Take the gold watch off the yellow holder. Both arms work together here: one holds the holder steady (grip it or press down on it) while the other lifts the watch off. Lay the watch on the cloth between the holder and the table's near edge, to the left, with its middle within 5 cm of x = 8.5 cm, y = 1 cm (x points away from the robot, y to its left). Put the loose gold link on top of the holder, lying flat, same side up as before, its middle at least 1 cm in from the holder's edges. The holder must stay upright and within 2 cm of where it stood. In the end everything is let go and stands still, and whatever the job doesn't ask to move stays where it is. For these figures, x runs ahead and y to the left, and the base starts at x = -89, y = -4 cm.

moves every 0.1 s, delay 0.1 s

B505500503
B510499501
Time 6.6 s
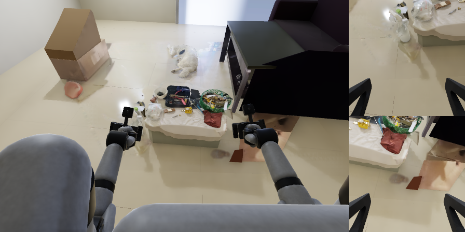C545 R588654388510564576598481503089e579603270 L450657385490566575598518497089e458604268

B515499500
B518498500
B519498500
B519498500
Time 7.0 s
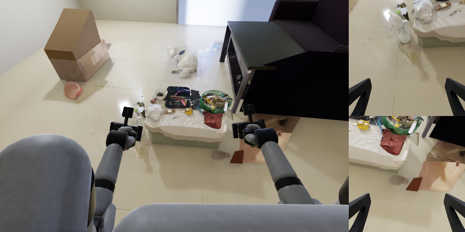C545 R588654388510564576598481503089e579603270 L450657385490566575598518497089e458604268

B519498500
B519497500
B520497500
B520497500
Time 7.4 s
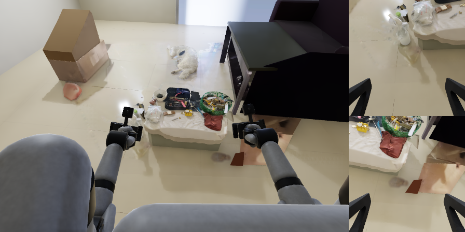C545 R588654388510564576598481503089e579603270 L450657385490566575598518497089e458604268

B520497500
B520497500
B519497500
B519497500
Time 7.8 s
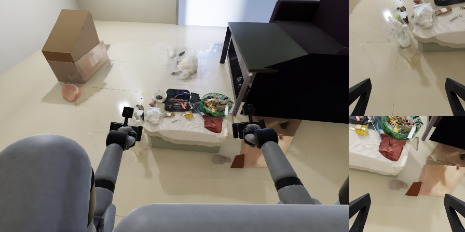C545 R588654388510564576598481503089e579603270 L450657385490566575598518497089e458604268

B519497500
B519497500
B520498500
B520498500
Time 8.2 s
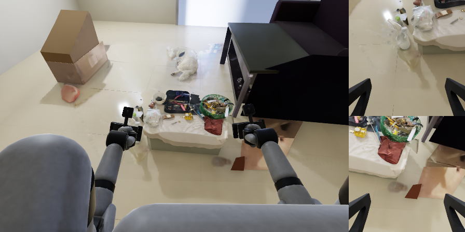C545 R588654388510564576598481503089e579603270 L450657385490566575598518497089e458604268

B520498500
B519497500
B519497500
B519497500
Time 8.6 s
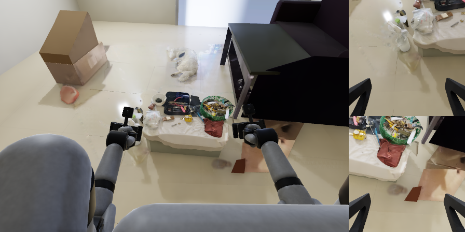C545 R588654388510564576598481503089e579603270 L450657385490566575598518497089e458604268

B519497500
B520497500
B520497500
B520497501
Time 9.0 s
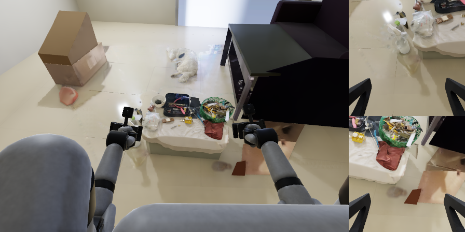C545 R588654388510564576598481503089e579603270 L450657385490566575598518497089e458604268

B519497500
B519497500
B519497500
B519497500
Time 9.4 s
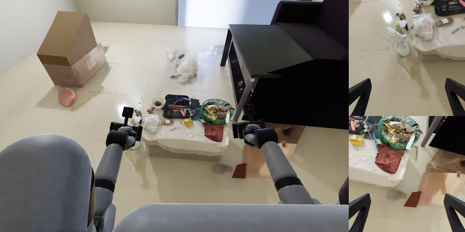C545 R588654388510564576598481503089e579603270 L450657385490566575598518497089e458604268

B519498500
B519498500
B520498500
B520497500
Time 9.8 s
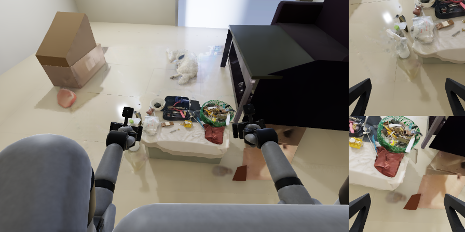C545 R588654388510564576598481503089e579603270 L450657385490566575598518497089e459604268

B520497500
B520497500
B519497500
B519497500
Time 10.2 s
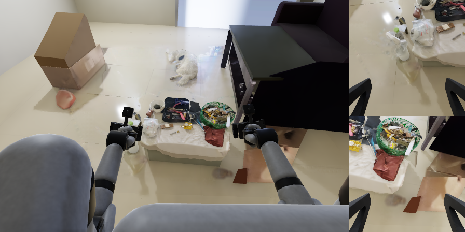C545 R588654388510564576598481503089e579603270 L450657385490566575598518497089e458604268

B519497500
B519497500
B519497500
B519497500
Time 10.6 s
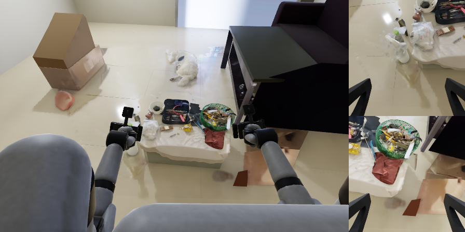C545 R588654388510564576598481503089e579603270 L450657385490566575598518497089e458604268

B520497500
B520497500
B520497500
B519498500
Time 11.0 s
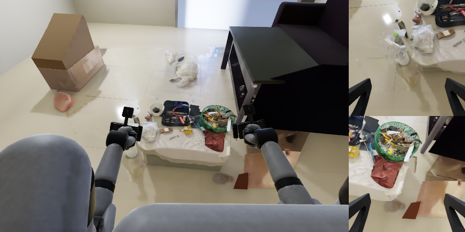C545 R588654388510564576598481503089e579603269 L450657385490566575598518497089e458604268

B519498500
B519498500
B519497500
B520497500
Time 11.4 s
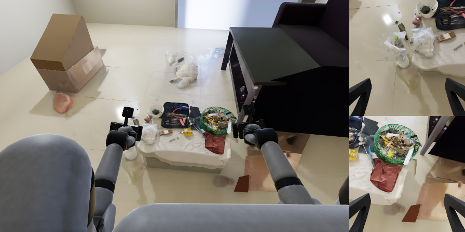C545 R588654388510564576598481503089e579603270 L450657385490566575598518497089e458604268

B520497500
B520497500
B520497500
B519497500
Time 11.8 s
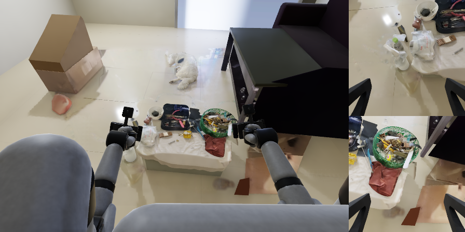C545 R588654388510564576598481503089e579603270 L450657385490566575598518497089e458604268

B519497500
B519497500
B519497500
B519497500
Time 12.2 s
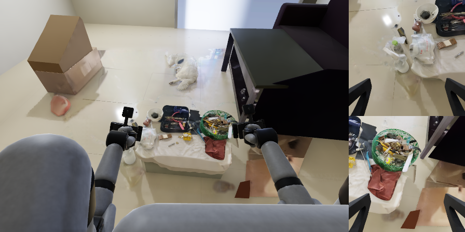C545 R588654388510564576598481503089e579603270 L450657385490566575598518497089e458604268

B519497500
B520497500
B520498500
B520498500
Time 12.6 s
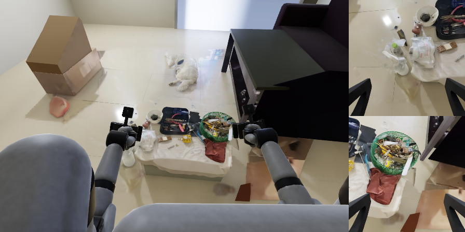C545 R588654388510564576598481503089e579603270 L450657385490566575598518497089e458604268

B520498500
B519497500
B519497500
B519497500
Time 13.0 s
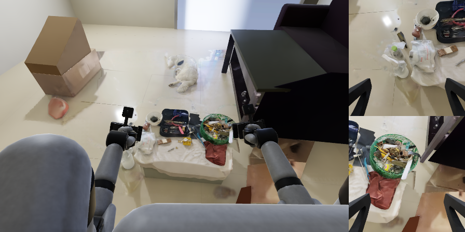C545 R588654388510564576598481503089e579603270 L450657385490566575598518497089e458604268

B519497500
B519497500
B520497500
B520497500
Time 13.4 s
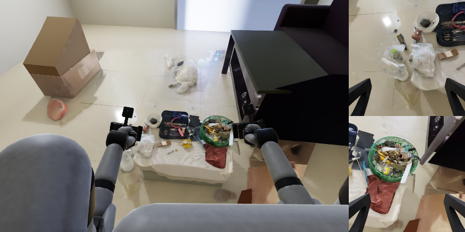C545 R588654388510564576598481503089e579603270 L450657385490566575598518497089e458604268

B520497500
B519497500
B519497500
B519497500
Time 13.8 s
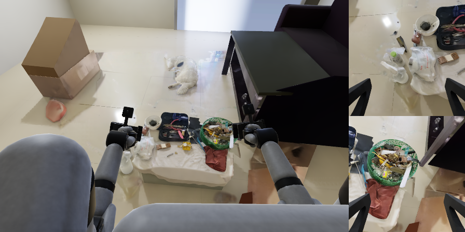C545 R588654388510564576598481503089e579603270 L450657385490566575598518497089e458604268

B519497500
B520498500
B520498500
B520498500
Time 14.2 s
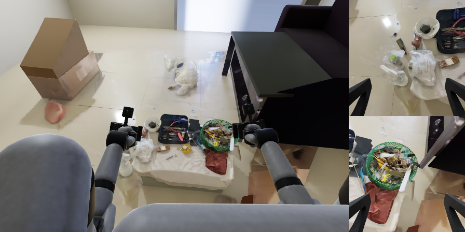C545 R588654388510564576598481503089e579603270 L450657385490566575598518497089e459604268

B519497500
B519497500
B519497500
B519497500
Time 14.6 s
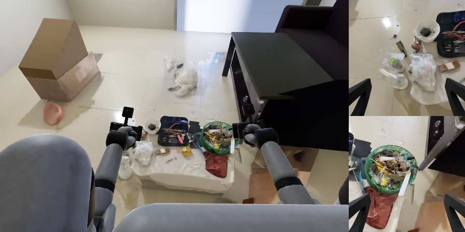C545 R588654388510564576598481503089e579603270 L450657385490566575598518497089e458604268

B520497500
B520497500
B520497500
B519497500
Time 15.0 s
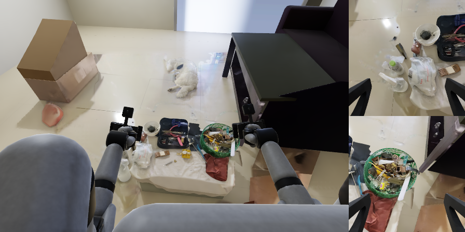C545 R588654388510564576598481503089e579603269 L450657385490566575598518497089e458604268

B519497500
B519497500
B519497500
B520497500
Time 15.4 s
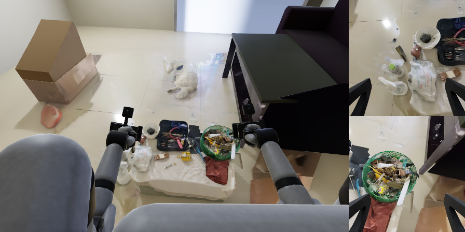C545 R588654388510564576598481503089e579603270 L450657385490566575598518497089e458604268

B520498500
B520498500
B519498500
B519497500
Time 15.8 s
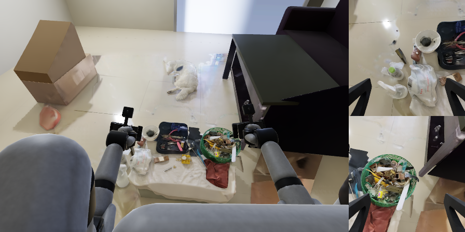C545 R588654388510564576598481503089e579603270 L450657385490566575598518497089e459604268

B519497500
B519497500
B520497500
B520497500
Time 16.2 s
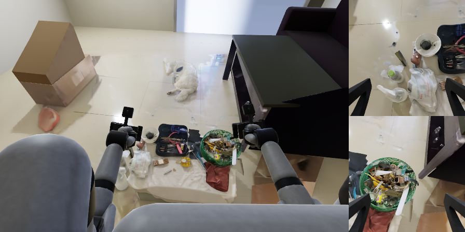C545 R588654388510564576598481503089e579603270 L450657385490566575598518497089e458604268

B520497500
B519497500
B519497500
B519497500
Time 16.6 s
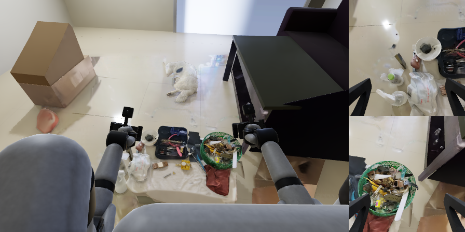C545 R588654388510564576598481503089e579603270 L450657385490566575598518497089e458604268

B519497500
B520497500
B520497500
B520497500
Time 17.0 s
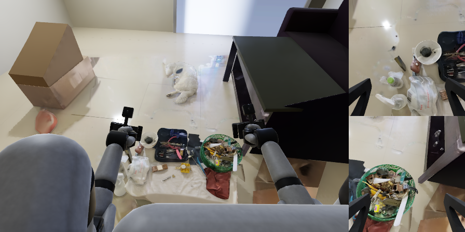C545 R588654388510564576598481503089e579603270 L450657385490566575598518497089e458604268

B519498500
B519498500
B519498500
B519497500
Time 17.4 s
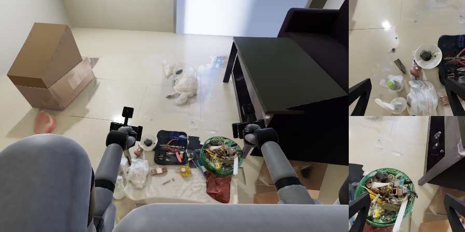C545 R588654388510564576598481503089e579603270 L450657385490566575598518497089e459604268

B520497500
B520497500
B520497500
B519497500
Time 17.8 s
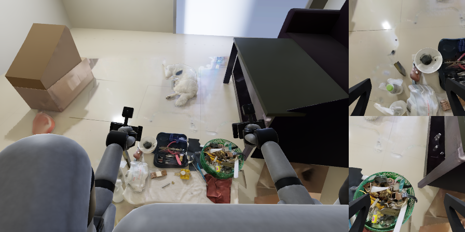C545 R588654388510564576598481503089e579603269 L450657385490566575598518497089e458604268

B519497500
B519497500
B519497500
B520497500
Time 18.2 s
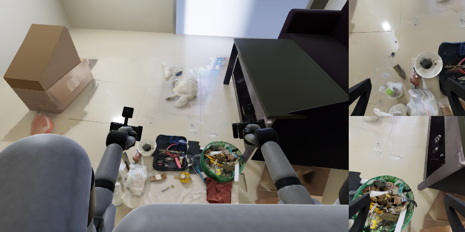C545 R588654388510564576598481503089e579603270 L450657385490566575598518497089e458604268

B520497500
B515498500
B510498500
hold
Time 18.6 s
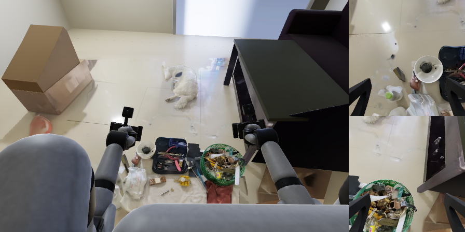C545 R588654388510564576598481503089e579603269 L450657385490566575598518497089e458604267

hold
hold
hold
R494507496501498501460 L507508500498505499460
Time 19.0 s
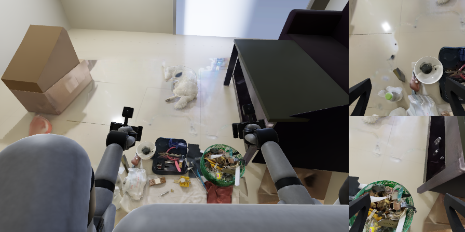C545 R588654388510564576598481503089e579603269 L450657385490566575598518497089e458604268

R488513491502497502460 L513516501497510498460
R482523485502496503460 L516521501496513497468
R475530480502495503460 L514520501496514497488
R478525483501496503462 L510514502497511498500
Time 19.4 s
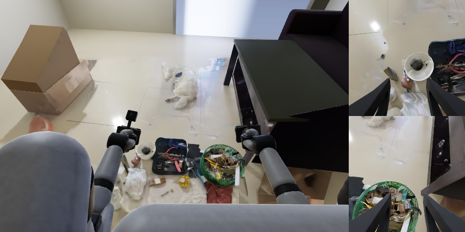C545 R582659385505560580598483506022e578605265 L456665385505570571597512481042e457602270

R481526483501496502478 L510514503497511499500
R480526484502496502500 L513516503497512498500
R478528482501496503500 L512516502497512498500
R477530481501496503500 L511515502497512498500
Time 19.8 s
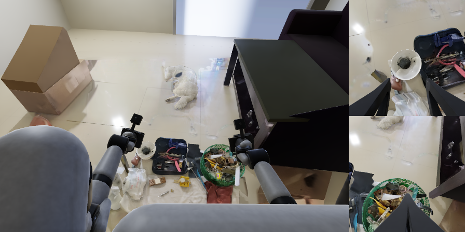C545 R575668379500558582598486511000e576607261 L461673385518573566594508466042e455599275

R476528482502495503500 L514516502496513498500
R476526483501496503500 L513514503497511498500
R477527483501496503500 L517514504497511497500
R476527484502496503500 L521514504497513496500
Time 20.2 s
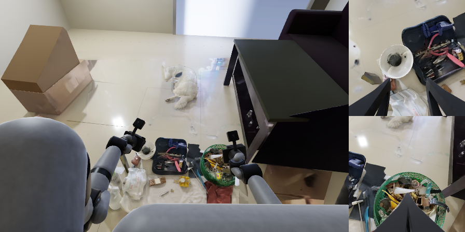C545 R567677374494555584598488515000e573609258 L465681384530576558587504450042e457594283

R477526484502496503500 L519513504497512497500
R476527483501496503500 L517511506498511497500
R475527484502495503500 L524511507497513496500
R476527485502495502500 L522515507498512496500
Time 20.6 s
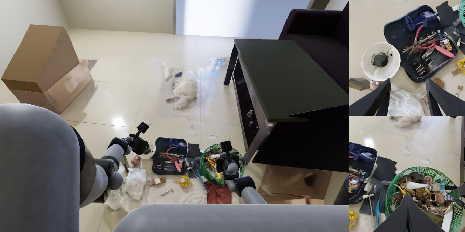C545 R559684368488552585598491520000e570610256 L470684385542578547577498436042e463589293

R477531484502495502500 L522522502497512496500
R477532485503496502500 L520524497497512497500
R488524488501497501500 L514519500497508497500
R488522489500497501500 L512516503498507497500e507523505
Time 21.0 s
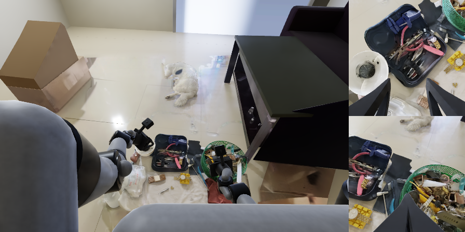C545 R550683363481549585597494525000e569610252 L476682383551578537567491426042e467587296

R486524490502497502500 L512516502498508498500e509524506
R489521492 L513512504499507497500
R485525488501497502500 L516514502499508497500
R491517492 L508510504499507498500
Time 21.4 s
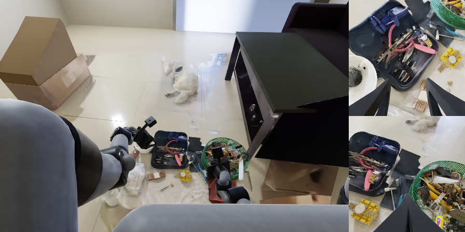C545 R546681360478546586596495528000e569611248 L480678384557577529560486421042e469586298

R489520491501498501500 L507513503499507498500
R484524489502497502500 L510516500499509499500
R487523490 L508515500498508499500
R486526488501497501500 L508517499498508499500
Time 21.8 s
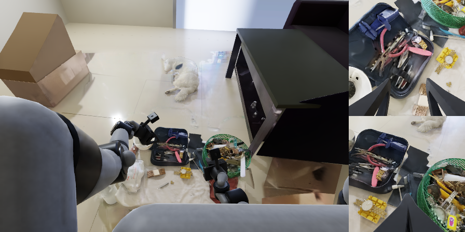C545 R541678357474544586595497531000e570611245 L484673384562576522551483415042e469583299

R492516494 L505512502498506499500
R490520493501498501500 L507516500498507498500
R486525491502498502500 L509518497498509499500
R489523491 L507517499498508499500
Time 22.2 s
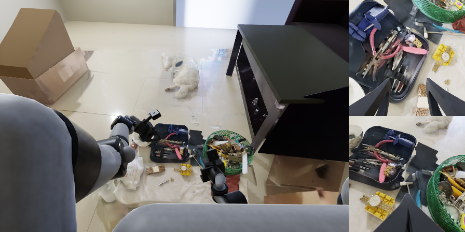C545 R537675355470541586594497534000e570611242 L486669382564575513542479412042e469581301

R486526489501498501500 L510516500498508498500
R492517494 L508511504499506498500
R490521494502498501500 L509514502498508497500
R489523493502497502500 L510517498498508498500
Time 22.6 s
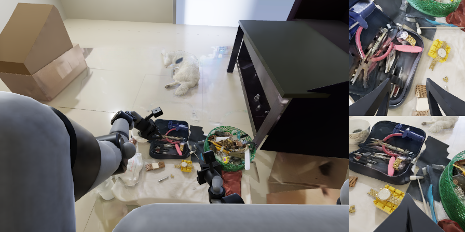C545 R532671353468539586593498536000e570611239 L488664382567574504533475409042e469580302

R491520494e500532490 L508514502498507498500
R492519493501498501500e501532489 L509514503498508497500
R491518495502497501500 L507513502499507498500
R494517495 L506511502499506498500
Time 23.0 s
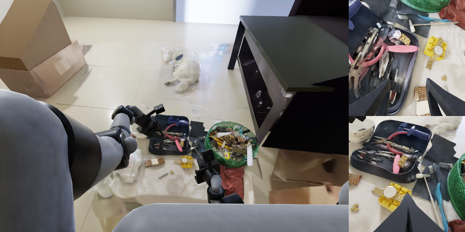C545 R529666351465536586593499538000e571610236 L491659381569572496524472407042e470577304

R493515495 L505511502499506498500
R494511497 L504508503499504499500
R494514495500498501500 L505510501499504499500
R496512495 L505509500499504499500
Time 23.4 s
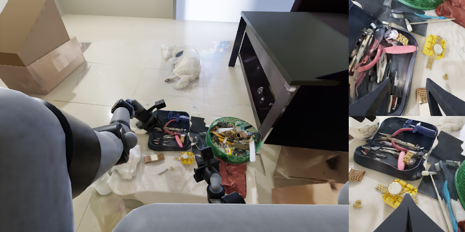C545 R527661351463535586592499540000e572610234 L492653382570571491518470406042e470575305

R497511497501499501500 L505509500499504499500
R495510497 L506508499499504499500
R495511496500498501500 L506508499499505499500
R495509497 L506508499499505499500
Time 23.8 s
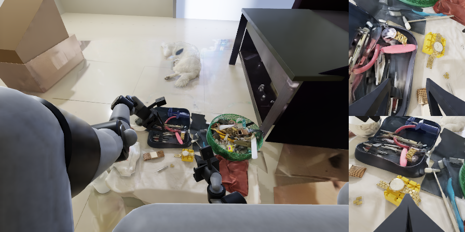C545 R526657350461534586591499541000e573609233 L493650381570570486513468406042e470573306

R498508498501499501500 L505506500500504499500
R498508497 L504504500
R498505496 L504501500
R498503497 L504501499
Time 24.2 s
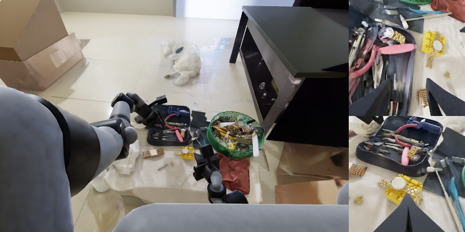C545 R526655350461533586591499542000e574609233 L494648381570570484511468406042e470573306

R499502498 L503501499
R499502498 L502501500
R499502498
R498502498
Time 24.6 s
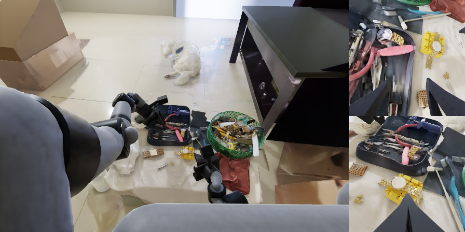C545 R526655350461533586591499542000e574609233 L495648381570570483510468406042e470573306

R499501499
hold
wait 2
L497501502500499501500e499502499
L490502505502499505500e497504498
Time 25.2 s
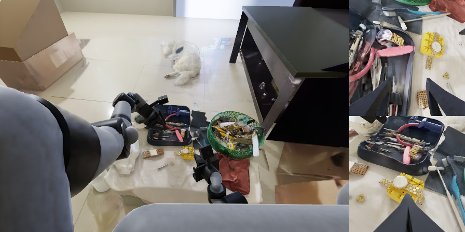C545 R525655350460533586591500542000e574609233 L495648381570570484510468406042e470573306

L480504509503499511500e493508495
L474507510504499516500e489512492
R500502500 L471507510506498518500e486515489
L473508508508499519500e484517485
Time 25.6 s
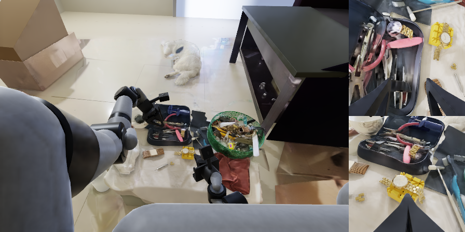C545 R525656349460533586591500542000e574609233 L488646386555583488514477404042e468576304

L486508503508502518500e484517484
L499509495508504517500e485517482
L513511487508506515500e484518479
L524515476507507512500e483517478
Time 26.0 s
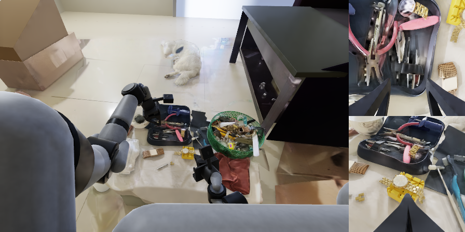C545 R525656349460533586591500542000e574609233 L490647386533594497510494401042e462582297

L531518465505508509500e484516477
L534519457503509506500e484514477
L532518454502508503500e486511479
L528517455501506501500e488509481
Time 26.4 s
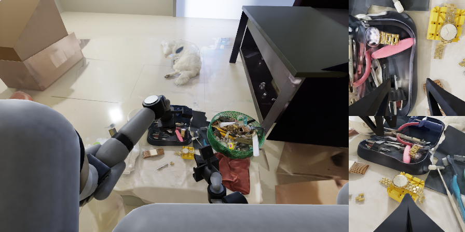C545 R525656349460533586591500542000e574609233 L506651371525597500497501400042e457587290

L519514463500504501500e491507485
L509511476499502501500e494504491
L500507490e497501496
L496504498
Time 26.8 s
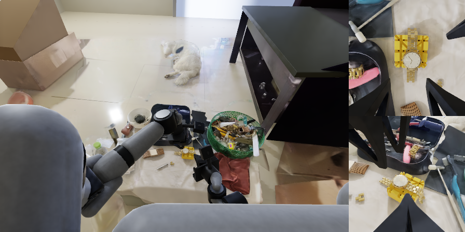C545 R525656349460533586591500542000e574609233 L513654361524597498492500400042e455589286

L496504499
L496504499
L496504499
L496503499
L497503499
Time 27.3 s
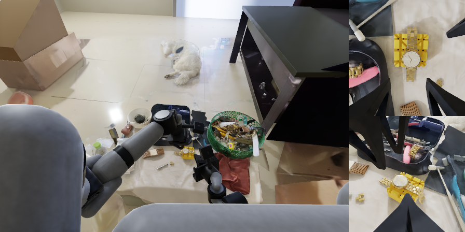C545 R525656349460533586591500542000e574609233 L512654361524597499492500400042e454589286

L499502500
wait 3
R499504505 L504504498500501503500
R497507510500501500500 L509507496501502506500
R497512512499502499500 L511509496501503508500
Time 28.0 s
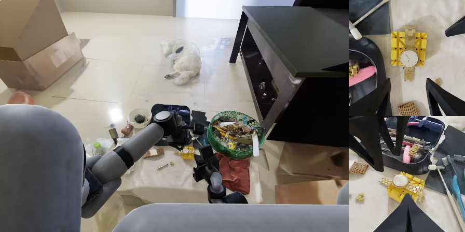C545 R525658350461535585591500542000e573609234 L512657359520598498492499400042e455589286

R496509514500502500500 L512505501502502509500
R496509512501502500500 L510505503502502508500
R498511508 L508506502501502506500
R499510505 L504506502501501505500e508494509
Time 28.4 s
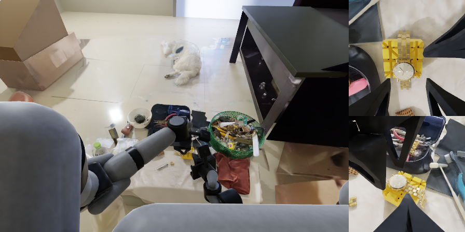C545 R524661353462534586592501540000e570610237 L516661358509600499489500401042e460589289

R500507503 L502504503e504495507
R501505502 L503503505
R501506501 L503505503
R500507499 L503503502
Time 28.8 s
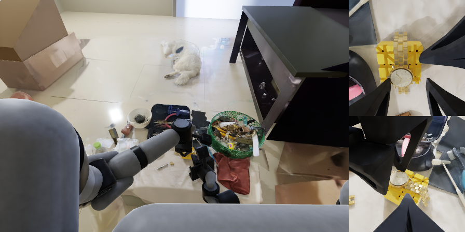C545 R523663353462534586592501540000e569611238 L516663358506600499489500401042e461588290

R500508498 L502501502
R501508498 L502500502
R501508498 L502501502
R501506499 L501501501
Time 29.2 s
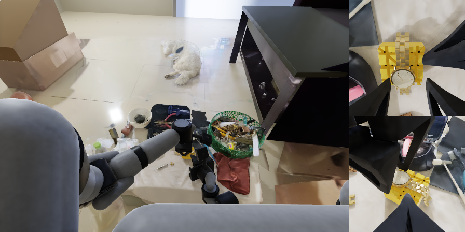C545 R523663353462532587592501540000e569611238 L516663358506600499489500401042e462588290

R501506499 L502500502
R501506499 L502499502
R501506499
R501506498
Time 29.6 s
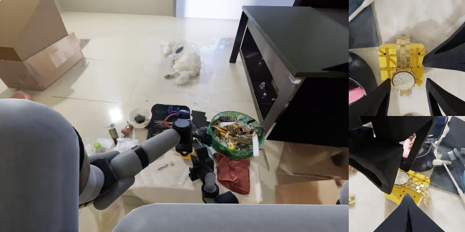C545 R523663354462532587592501540000e569611238 L517663358506600499488500401042e462588290

R502505498
R502505499
R501505499
R501505499
R501505499 L501502502
R501504499 L501503505
R502504499 L501504503
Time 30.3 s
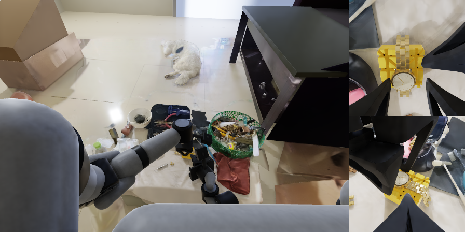C545 R523663354462532587592500540000e569611239 L517664359507600498488499401042e463588291

R501504498 L501502502
R501504499 L500501501500500500478
R501504499 L500502501500500500478
R501504499 L499502501500500500489
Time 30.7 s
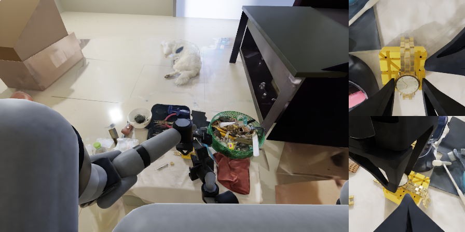C545 R523663354462532587592500540000e569611239 L517664359507600498488499401029e463588291

R501504499 L499502500500500500492
R501504499 L499502500500500500492
R501504498 L499501500501500500492
R501504498 L499495500
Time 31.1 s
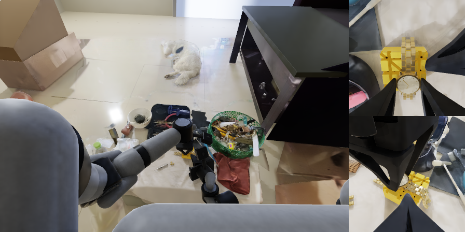C545 R523663354462532587592500540000e569611239 L517664359507600499488500401029e463588291

R501503499 L499489500
R501503499 L497479501
R501503499 L492472501
R501503499 L485469502
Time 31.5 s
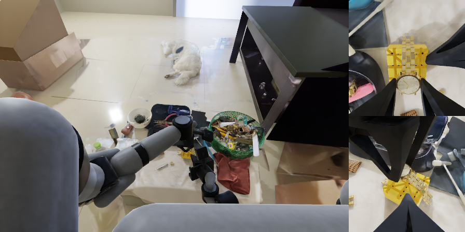C545 R523663354462532587592500540000e569611239 L517657360508600500489501401029e460586291

R501504499 L479469503
R501504499 L483483502e483485505
R501503499 L492495500e492490505
R501504498
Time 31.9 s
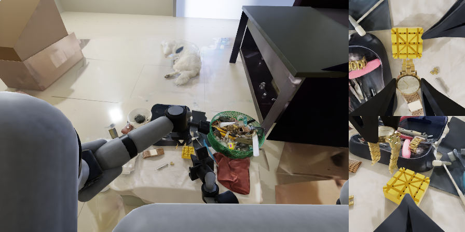C545 R523663354462532587592500540000e569611239 L513648361508600500488501401029e455582292

R501504498
R501503499 L498501500
R501503499
R501503499 L498501500
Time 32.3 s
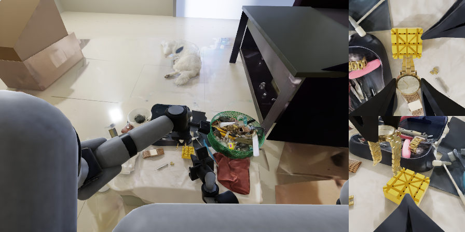C545 R523663354462532587592500540000e569611239 L513649361508600500488501401029e454581293

R501503499
R501503499
R501503499
R501503499
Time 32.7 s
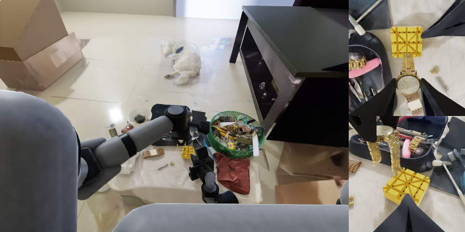C545 R523663354462532587592500540000e569611239 L512649361508600500488501401029e453581292

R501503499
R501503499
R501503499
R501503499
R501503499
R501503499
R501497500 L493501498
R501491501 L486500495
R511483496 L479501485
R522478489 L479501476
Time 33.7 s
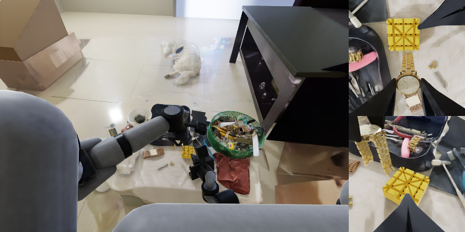C545 R524661354462534586592500540000e570610237 L507647359507600501488502401029e450580291

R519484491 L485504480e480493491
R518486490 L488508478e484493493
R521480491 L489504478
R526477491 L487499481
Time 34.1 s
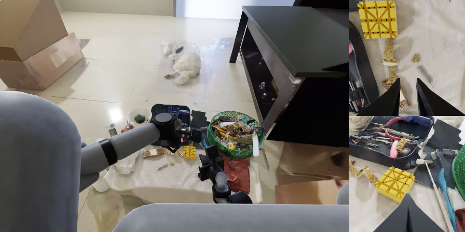C545 R535656350464534587592500539000e576609232 L503649350507600500488501401019e443578287

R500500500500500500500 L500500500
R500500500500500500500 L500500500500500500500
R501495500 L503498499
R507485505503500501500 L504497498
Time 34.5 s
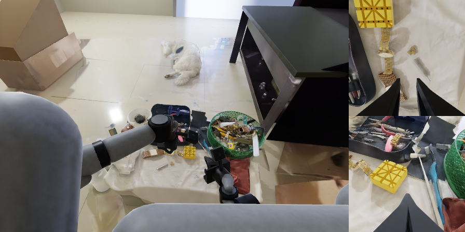C545 R539656349465536586593499538000e578608230 L502647349508600502488503401019e440577286

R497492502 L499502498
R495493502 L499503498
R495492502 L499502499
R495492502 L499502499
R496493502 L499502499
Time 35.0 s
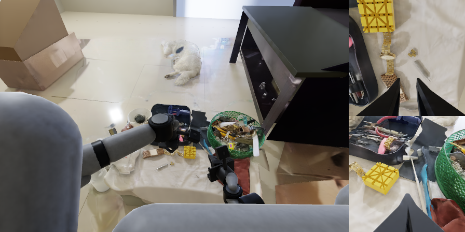C545 R540655349465536587593499538000e579607229 L502647349508600502488503401019e440577286

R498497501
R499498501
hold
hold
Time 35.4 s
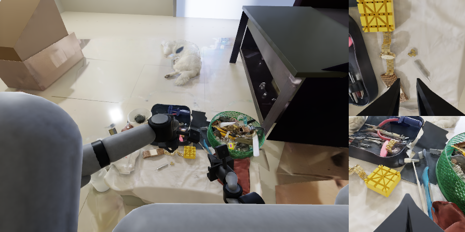C545 R540654349465535587592499538000e579607229 L502647349508600502488503401019e440577286

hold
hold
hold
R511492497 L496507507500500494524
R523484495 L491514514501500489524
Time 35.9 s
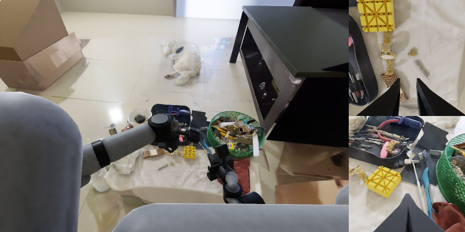C545 R539652349463534587592500539000e581606228 L503647350511599501486503401029e439578284

R533481493 L486522516501498485514
R531488489 L490526509499499482500
R527488488 L497526507500500481500
R525488490 L499525506500500483500
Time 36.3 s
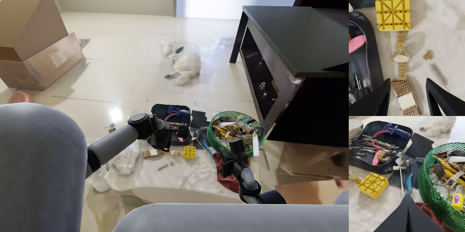C545 R552643348464533587592499538000e588603224 L498654357534594504489508401042e438583280

R518493492e519489494 L503519503500500487500
R514496493e519489497 L507513502500499490500
R516496495 L512508502501500491500
R516493497 L512505503501500492500
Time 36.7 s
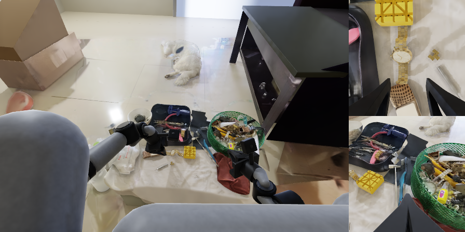C545 R558639346463534587592500539000e594599222 L497660358546589504490510401042e439586277

R512497495 L507507501500500494500
R510500494e513491498 L507506500500500495500
R507501496e514491501 L506503501500499496500
R508501497 L507503501
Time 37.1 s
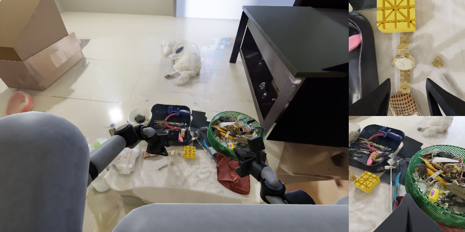C545 R561638344463535586592501540000e597597221 L498663358551586504490510401042e441588277

R509498499 L507504502
R509497498 L508505501
R508498497e512492500 L508505501
R506500497e511493502 L506504501
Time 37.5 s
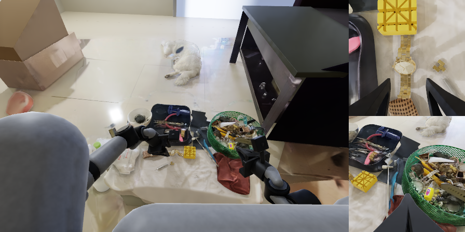C545 R564636344463535586592501539000e599595221 L499664359552586504491510401042e442589277

R505502498 L505502500
R504502500 L504501500
R504502500 L504501500
R504502500 L504501500
R504502500 L504501500
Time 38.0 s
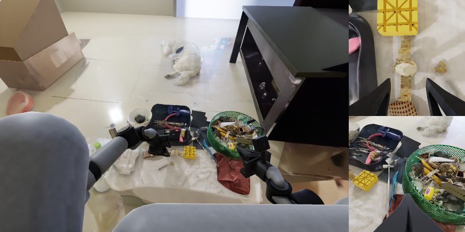C545 R564636344463535586592500540000e601593222 L500664359552585504491510401042e442589277

R503502499 L503500501
R503502499 L502500501
R501502499
hold
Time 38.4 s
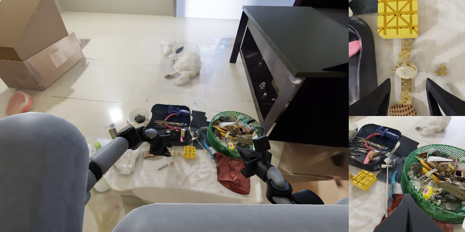C545 R565636344464535586592500539000e601593221 L500664359552585504491510401042e443589277

hold
L504502501
L507503503
L508505503
L506506503
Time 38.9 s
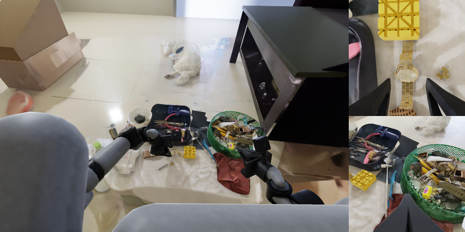C545 R565636344464535586592500539000e601593221 L502666359552585504492510401042e444590278

L505506501
L504505501
L503503500500501500477
L501501500500501500477
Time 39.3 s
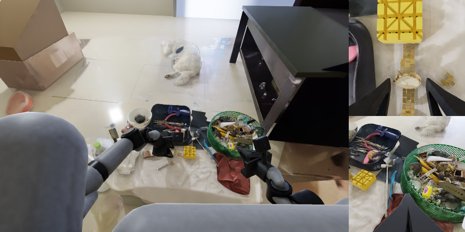C545 R565636344464535586592500539000e601593221 L503668359552585504492510401033e446591279

L501500500500500500488
L500500500500500500491
L500500501500500500491
L500500501500500500491
L500495500
L500490500
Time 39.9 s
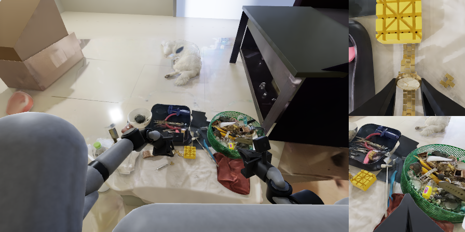C545 R565636344464535586592500539000e601593221 L503668359552585504492510401029e446591279

L499488500500500506490
L497488500500499512490
L496488500500499517490
L495486502500499520490
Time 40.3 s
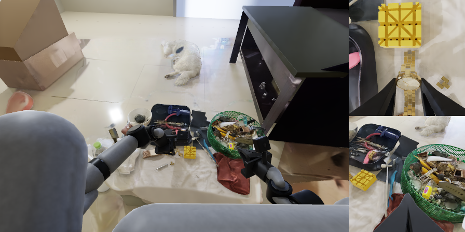C545 R565636344464535586592500539000e601593221 L505664359541591505492508401029e445588280

L495485502499499521490
L497484503500499520490
L500482504500499519490
L504482502500500519490
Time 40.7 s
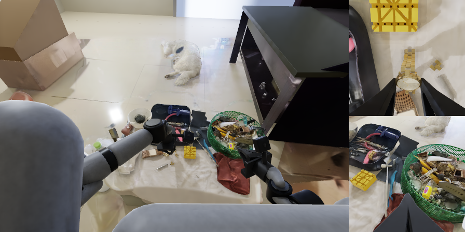C545 R565636344464535586592500539000e601593221 L502660357511599503492503400029e448583287

L502483502500499519490
L500485501500498519490
L500486499500499517490
L502486498500499515490
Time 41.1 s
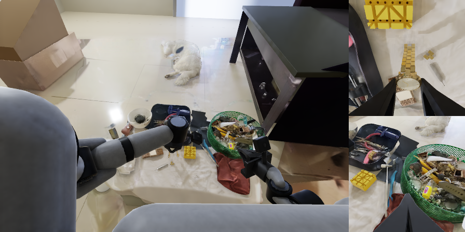C545 R565636344464535586592500539000e601593221 L502655356485599501493500400029e454578294

L502490501501499508490
L501495504e504491507
L498499502e500494504
L498498503
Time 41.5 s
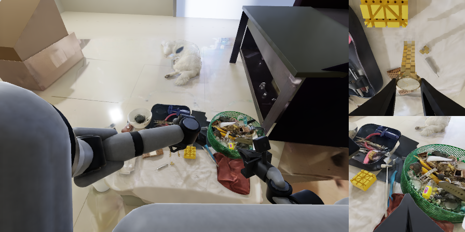C545 R565636344464535586592500539000e601593221 L503653355478598501493499400029e458574298

L499499501
hold
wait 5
L497499492
L494497484500501500490
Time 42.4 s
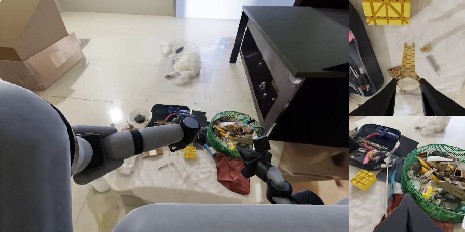C545 R565636344464535586592500539000e601593221 L503652355478597502494500400029e456573298

L491496475
L486497471499501501490e479487495
L486498469e480486495
L486497472
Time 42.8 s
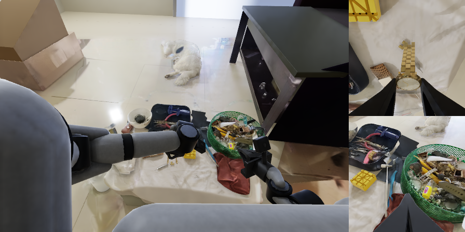C545 R565636344464535586592500539000e601593221 L500651342477597500491498400029e450570296

L487501473501501500490
L487505471
L489512477
L492517484500501500490
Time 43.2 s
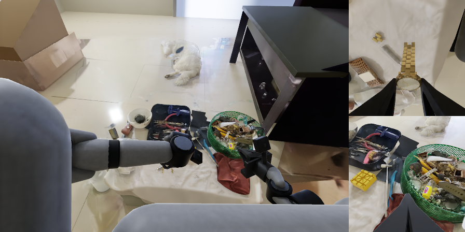C545 R565636344464535586592500539000e601593221 L496651333478597502490500401029e445569293

L496519491
L498518494
L501516498
L501515498
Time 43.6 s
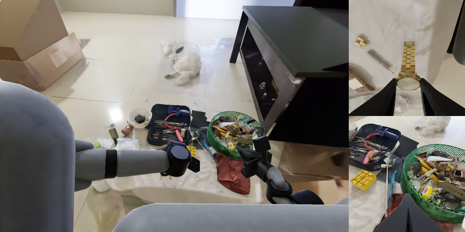C545 R565636344464535586592500539000e601593221 L494657330477597502489499401029e444572290

L502517500
L504518500
L504516499
L504514499
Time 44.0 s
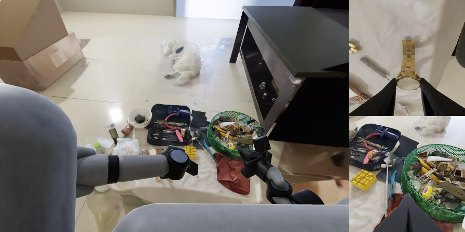C545 R565636344464535586592500539000e601593221 L494663330476597502489499401029e445575288

L503512500
L503511500
L503510499
L504509500
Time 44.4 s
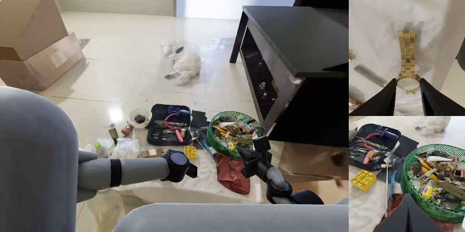C545 R565636344464535586592500539000e601593221 L494667330476597502489499401029e446578288

L504509500
L503509500
L503506499
L503504499
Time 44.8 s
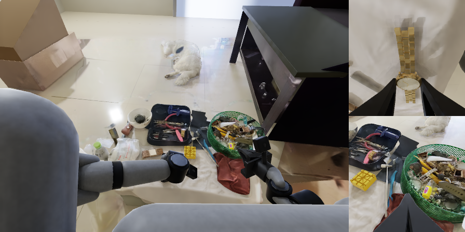C545 R565636344464535586592500539000e601593221 L494669330477597502489499401029e447579287

L503502500
L503502500
L503502500
L503502500
L502502500
hold
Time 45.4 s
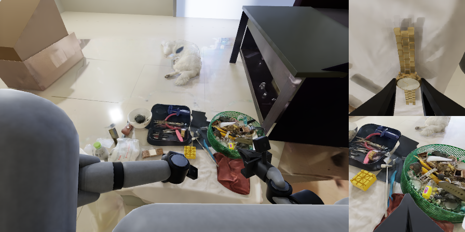C545 R565636344464535586592500539000e601593221 L495669330477597502489499401029e447579287

hold
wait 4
L500501500500500500514
L500501500500500500514
L500501500500500500512
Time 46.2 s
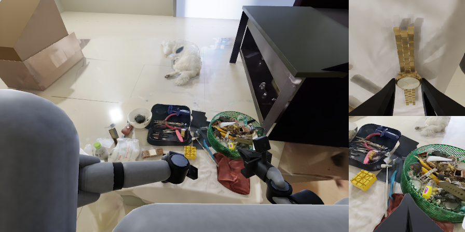C545 R565636344464535586592500539000e601593221 L495669330477597502489500401040e447580287

hold
hold
hold
hold
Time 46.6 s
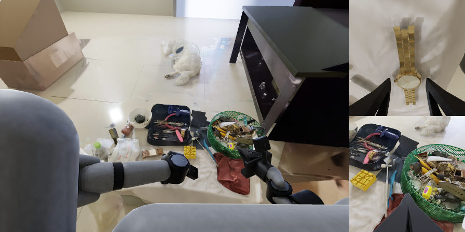C545 R565636344464535586592500539000e601593221 L495669330477597502489500401042e447579287

L500494500
L500487500
L501485503500494499500
L502486508501489497500
L503492510501484496491
L506494510501482495491
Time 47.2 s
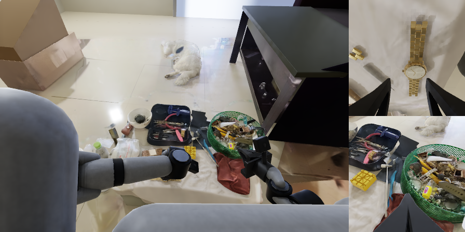C545 R565636344464535586592500539000e601593221 L495663335479598503502503400039e448580288

L510499506500482495495
L511500506500482494500
L509500509500481495500
L508501508500481495500
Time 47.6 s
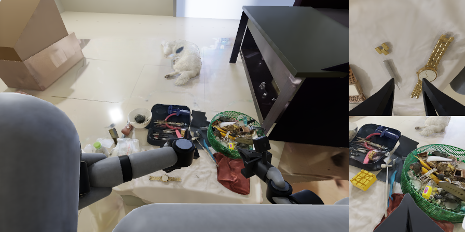C545 R565636344464535586592500539000e601593221 L498662339487599500529503404033e452584287

L510502509501482494500
L510503509501482494500
L509505507500481495500
L510506507500482495500
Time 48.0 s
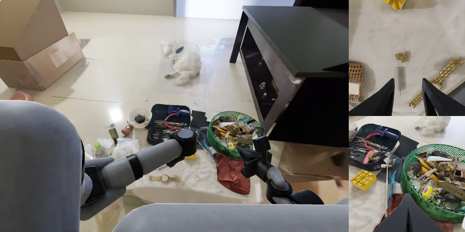C545 R565636344464535586592500539000e601593221 L500662344494600500553503415033e458589286

L508504504500489496500
L506506501500493497500
L503507502500492498500
L502508502500492499500
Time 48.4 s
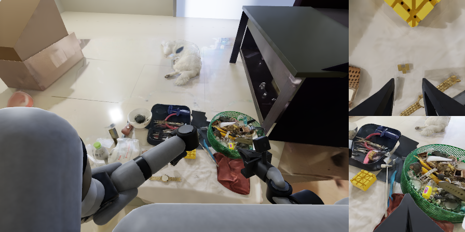C545 R565636344464535586592500539000e601593221 L502664346499600500565500424033e463593284

L503506500500495499500
L502506499
L500507500
L500508500
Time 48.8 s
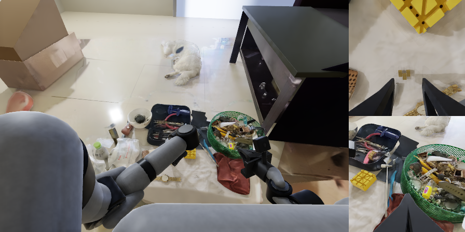C545 R565636344464535586592500539000e601593221 L503667346500600500568500427033e466596283

L501505499e505506495
L501502499e504505496
L503501498
L502501499
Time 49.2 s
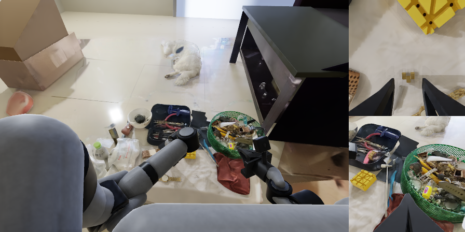C545 R565636344464535586592500539000e601593221 L503668347498600501568502427033e468597282

hold
hold
hold
hold
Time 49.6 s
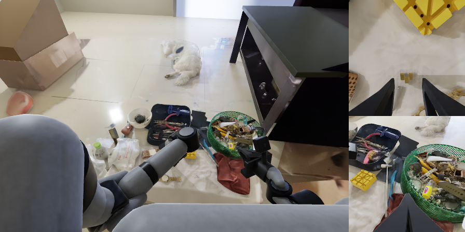C545 R565636344464535586592500539000e601593221 L503668347499600501568501427033e468597282

L501502501
L502503503
L502503503
L501504501
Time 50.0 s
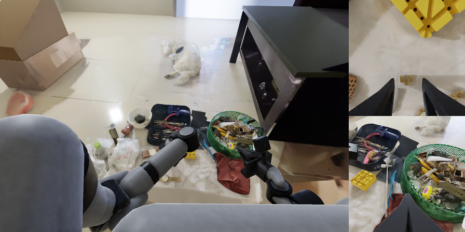C545 R565636344464535586592500539000e601593221 L503668347500600500568500427033e469597282

L500505500
L500505499
L500503500501500500476
L499501501501500500476
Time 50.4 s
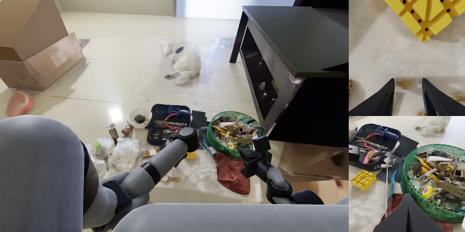C545 R565636344464535586592500539000e601593221 L504670347500600499568499427023e469598282

L499500501501500501487
hold
L499500501501500501495
L499500501501500500495
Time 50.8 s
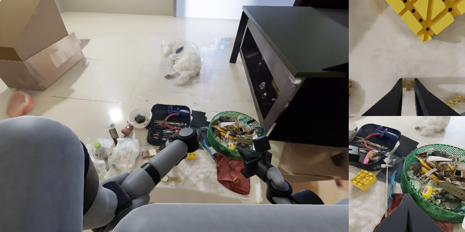C545 R565636344464535586592500539000e601593221 L503670347500600499568500427014e469598282

L499493500500500500505
L499487499
L505479504
L506474510
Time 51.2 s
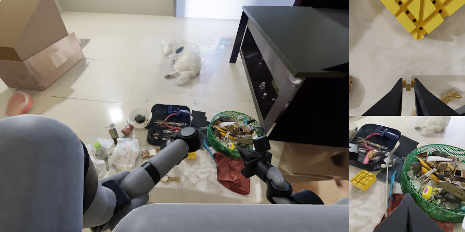C545 R565636344464535586592500539000e601593221 L504666347500600500569500427014e470597283

L515478514501502500500
L525483514
L531491513499502499500
L529492518
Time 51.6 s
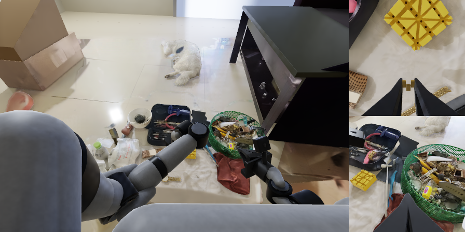C545 R565636344464535586592500539000e601593221 L511660351499600499567500426014e475594287

L521494513
L516497512501501499500
L515503512e517494508
L516504510499501500500e519493508
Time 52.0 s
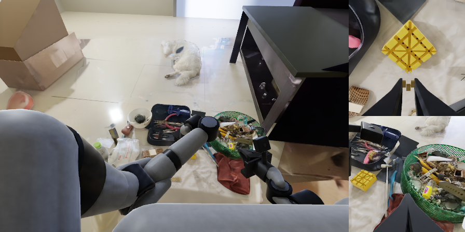C545 R565636344464535586592500539000e601593221 L517660357499600500567501425014e483592290

L514500507
L510500508501501499500
L506506505
L505507503
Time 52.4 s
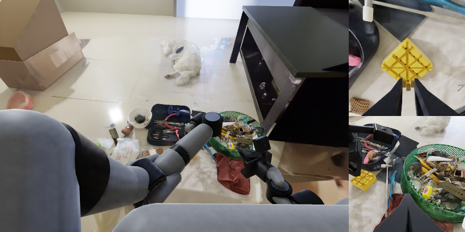C545 R565636344464535586592500539000e601593221 L521660360499600501565501424014e488591291

L506508499499501499500
L503507500
L501508500
L501508498
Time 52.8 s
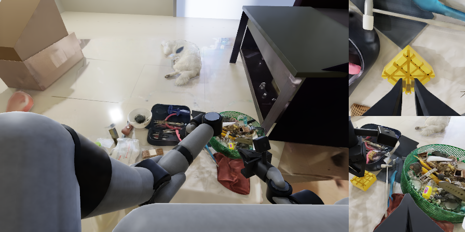C545 R565636344464535586592500539000e601593221 L522662360500600501564501424014e491591291

L502507497
L502505499
L501504499e507503496
L501503499e506503496
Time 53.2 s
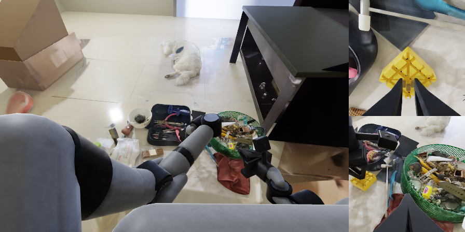C545 R565636344464535586592500539000e601593221 L522664361498600502564502423014e492591290

L503502497
L504501498
L503501499
L503501499
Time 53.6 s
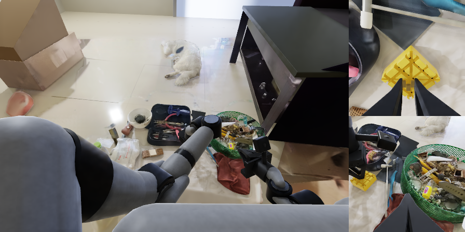C545 R565636344464535586592500539000e601593221 L522664360498600501564502424014e493592289

L502501499
hold
hold
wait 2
L500501500500500500514
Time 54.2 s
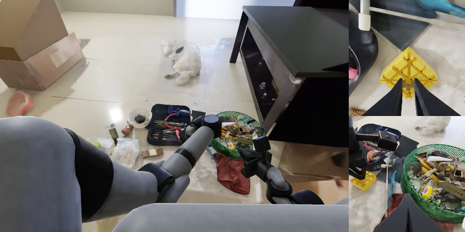C545 R565636344464535586592500539000e601593221 L522664360499600501564501423014e493592289

L500501500500500500508
hold
hold
hold
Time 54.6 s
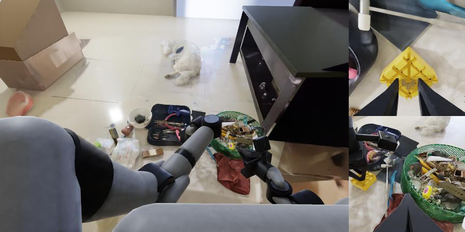C545 R565636344464535586592500539000e601593221 L522664360499600501564501424022e492592290

hold
L500493500500500500508
L500486500500500500508
L496475500501500501505
L488467502
L481467499502500502500
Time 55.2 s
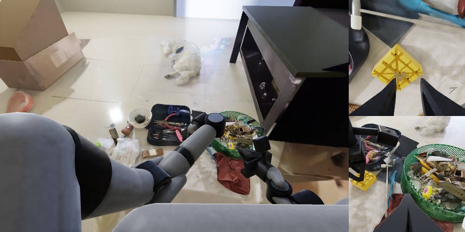C545 R565636344464535586592500539000e601593221 L525656357502600498564497424029e488590291

L476470498502501502500
L479483499502499503500
L479483495501500502500
R501491504 L489486492499499501500
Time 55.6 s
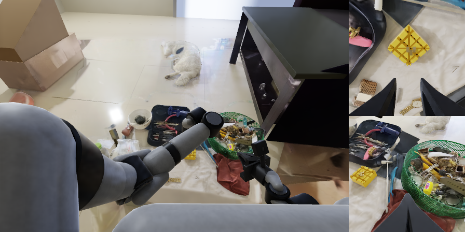C545 R565641343465536586592499538000e601594222 L519651356501600501564500423029e479590292

R499495502 L483481490
L487487492
R499503499 L489492495
L496497497e495499499
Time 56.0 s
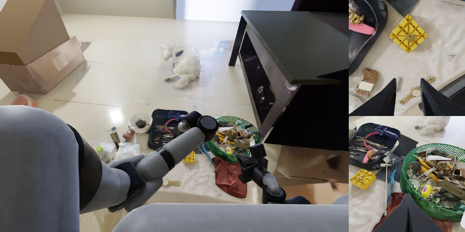C545 R565646344464536586592499538000e599596223 L515654354501600500564500423029e476592290

R499504500 L497499499e495502500
R498507498e499505499 L497500500e495503500
R499505499e499505499 L497501500e495504500
R500503499 L497501500e495504500
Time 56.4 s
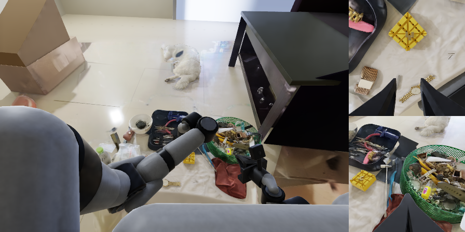C545 R565647344464535586592499539000e599596223 L515654354501600500564500423029e476592290

L498500500e495504500
Le495504500
Le495504501
Le495504500
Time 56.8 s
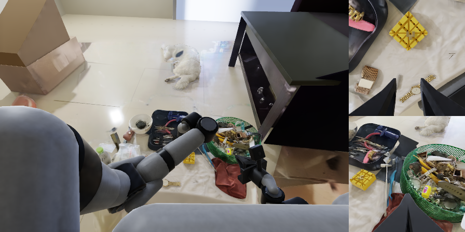C545 R565648344464536586592499539000e599596223 L514654354500600500565500424029e476592290

Le495504500
Le495504500
Le495504501
Le495504500
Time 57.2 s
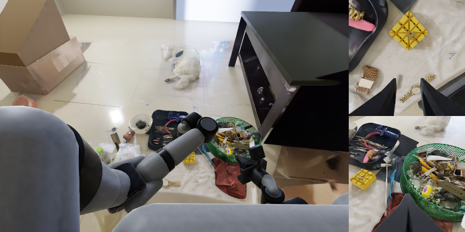C545 R565648344464536586592499539000e599596223 L514654354500600500565500424029e476592290

Le495504500
Le495504500
Le495504501
Le495504500
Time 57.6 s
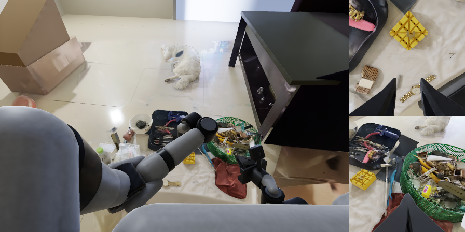C545 R565648344464536586592499539000e599596223 L514654354500600500565500424029e476592290

Le495504500
Le495504500
Le495504500
Le495504500
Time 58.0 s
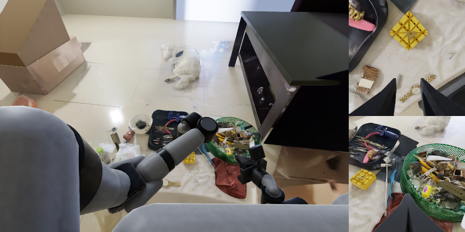C545 R565648344464536586592499539000e599596223 L514654354500600500565500424029e476592290

done
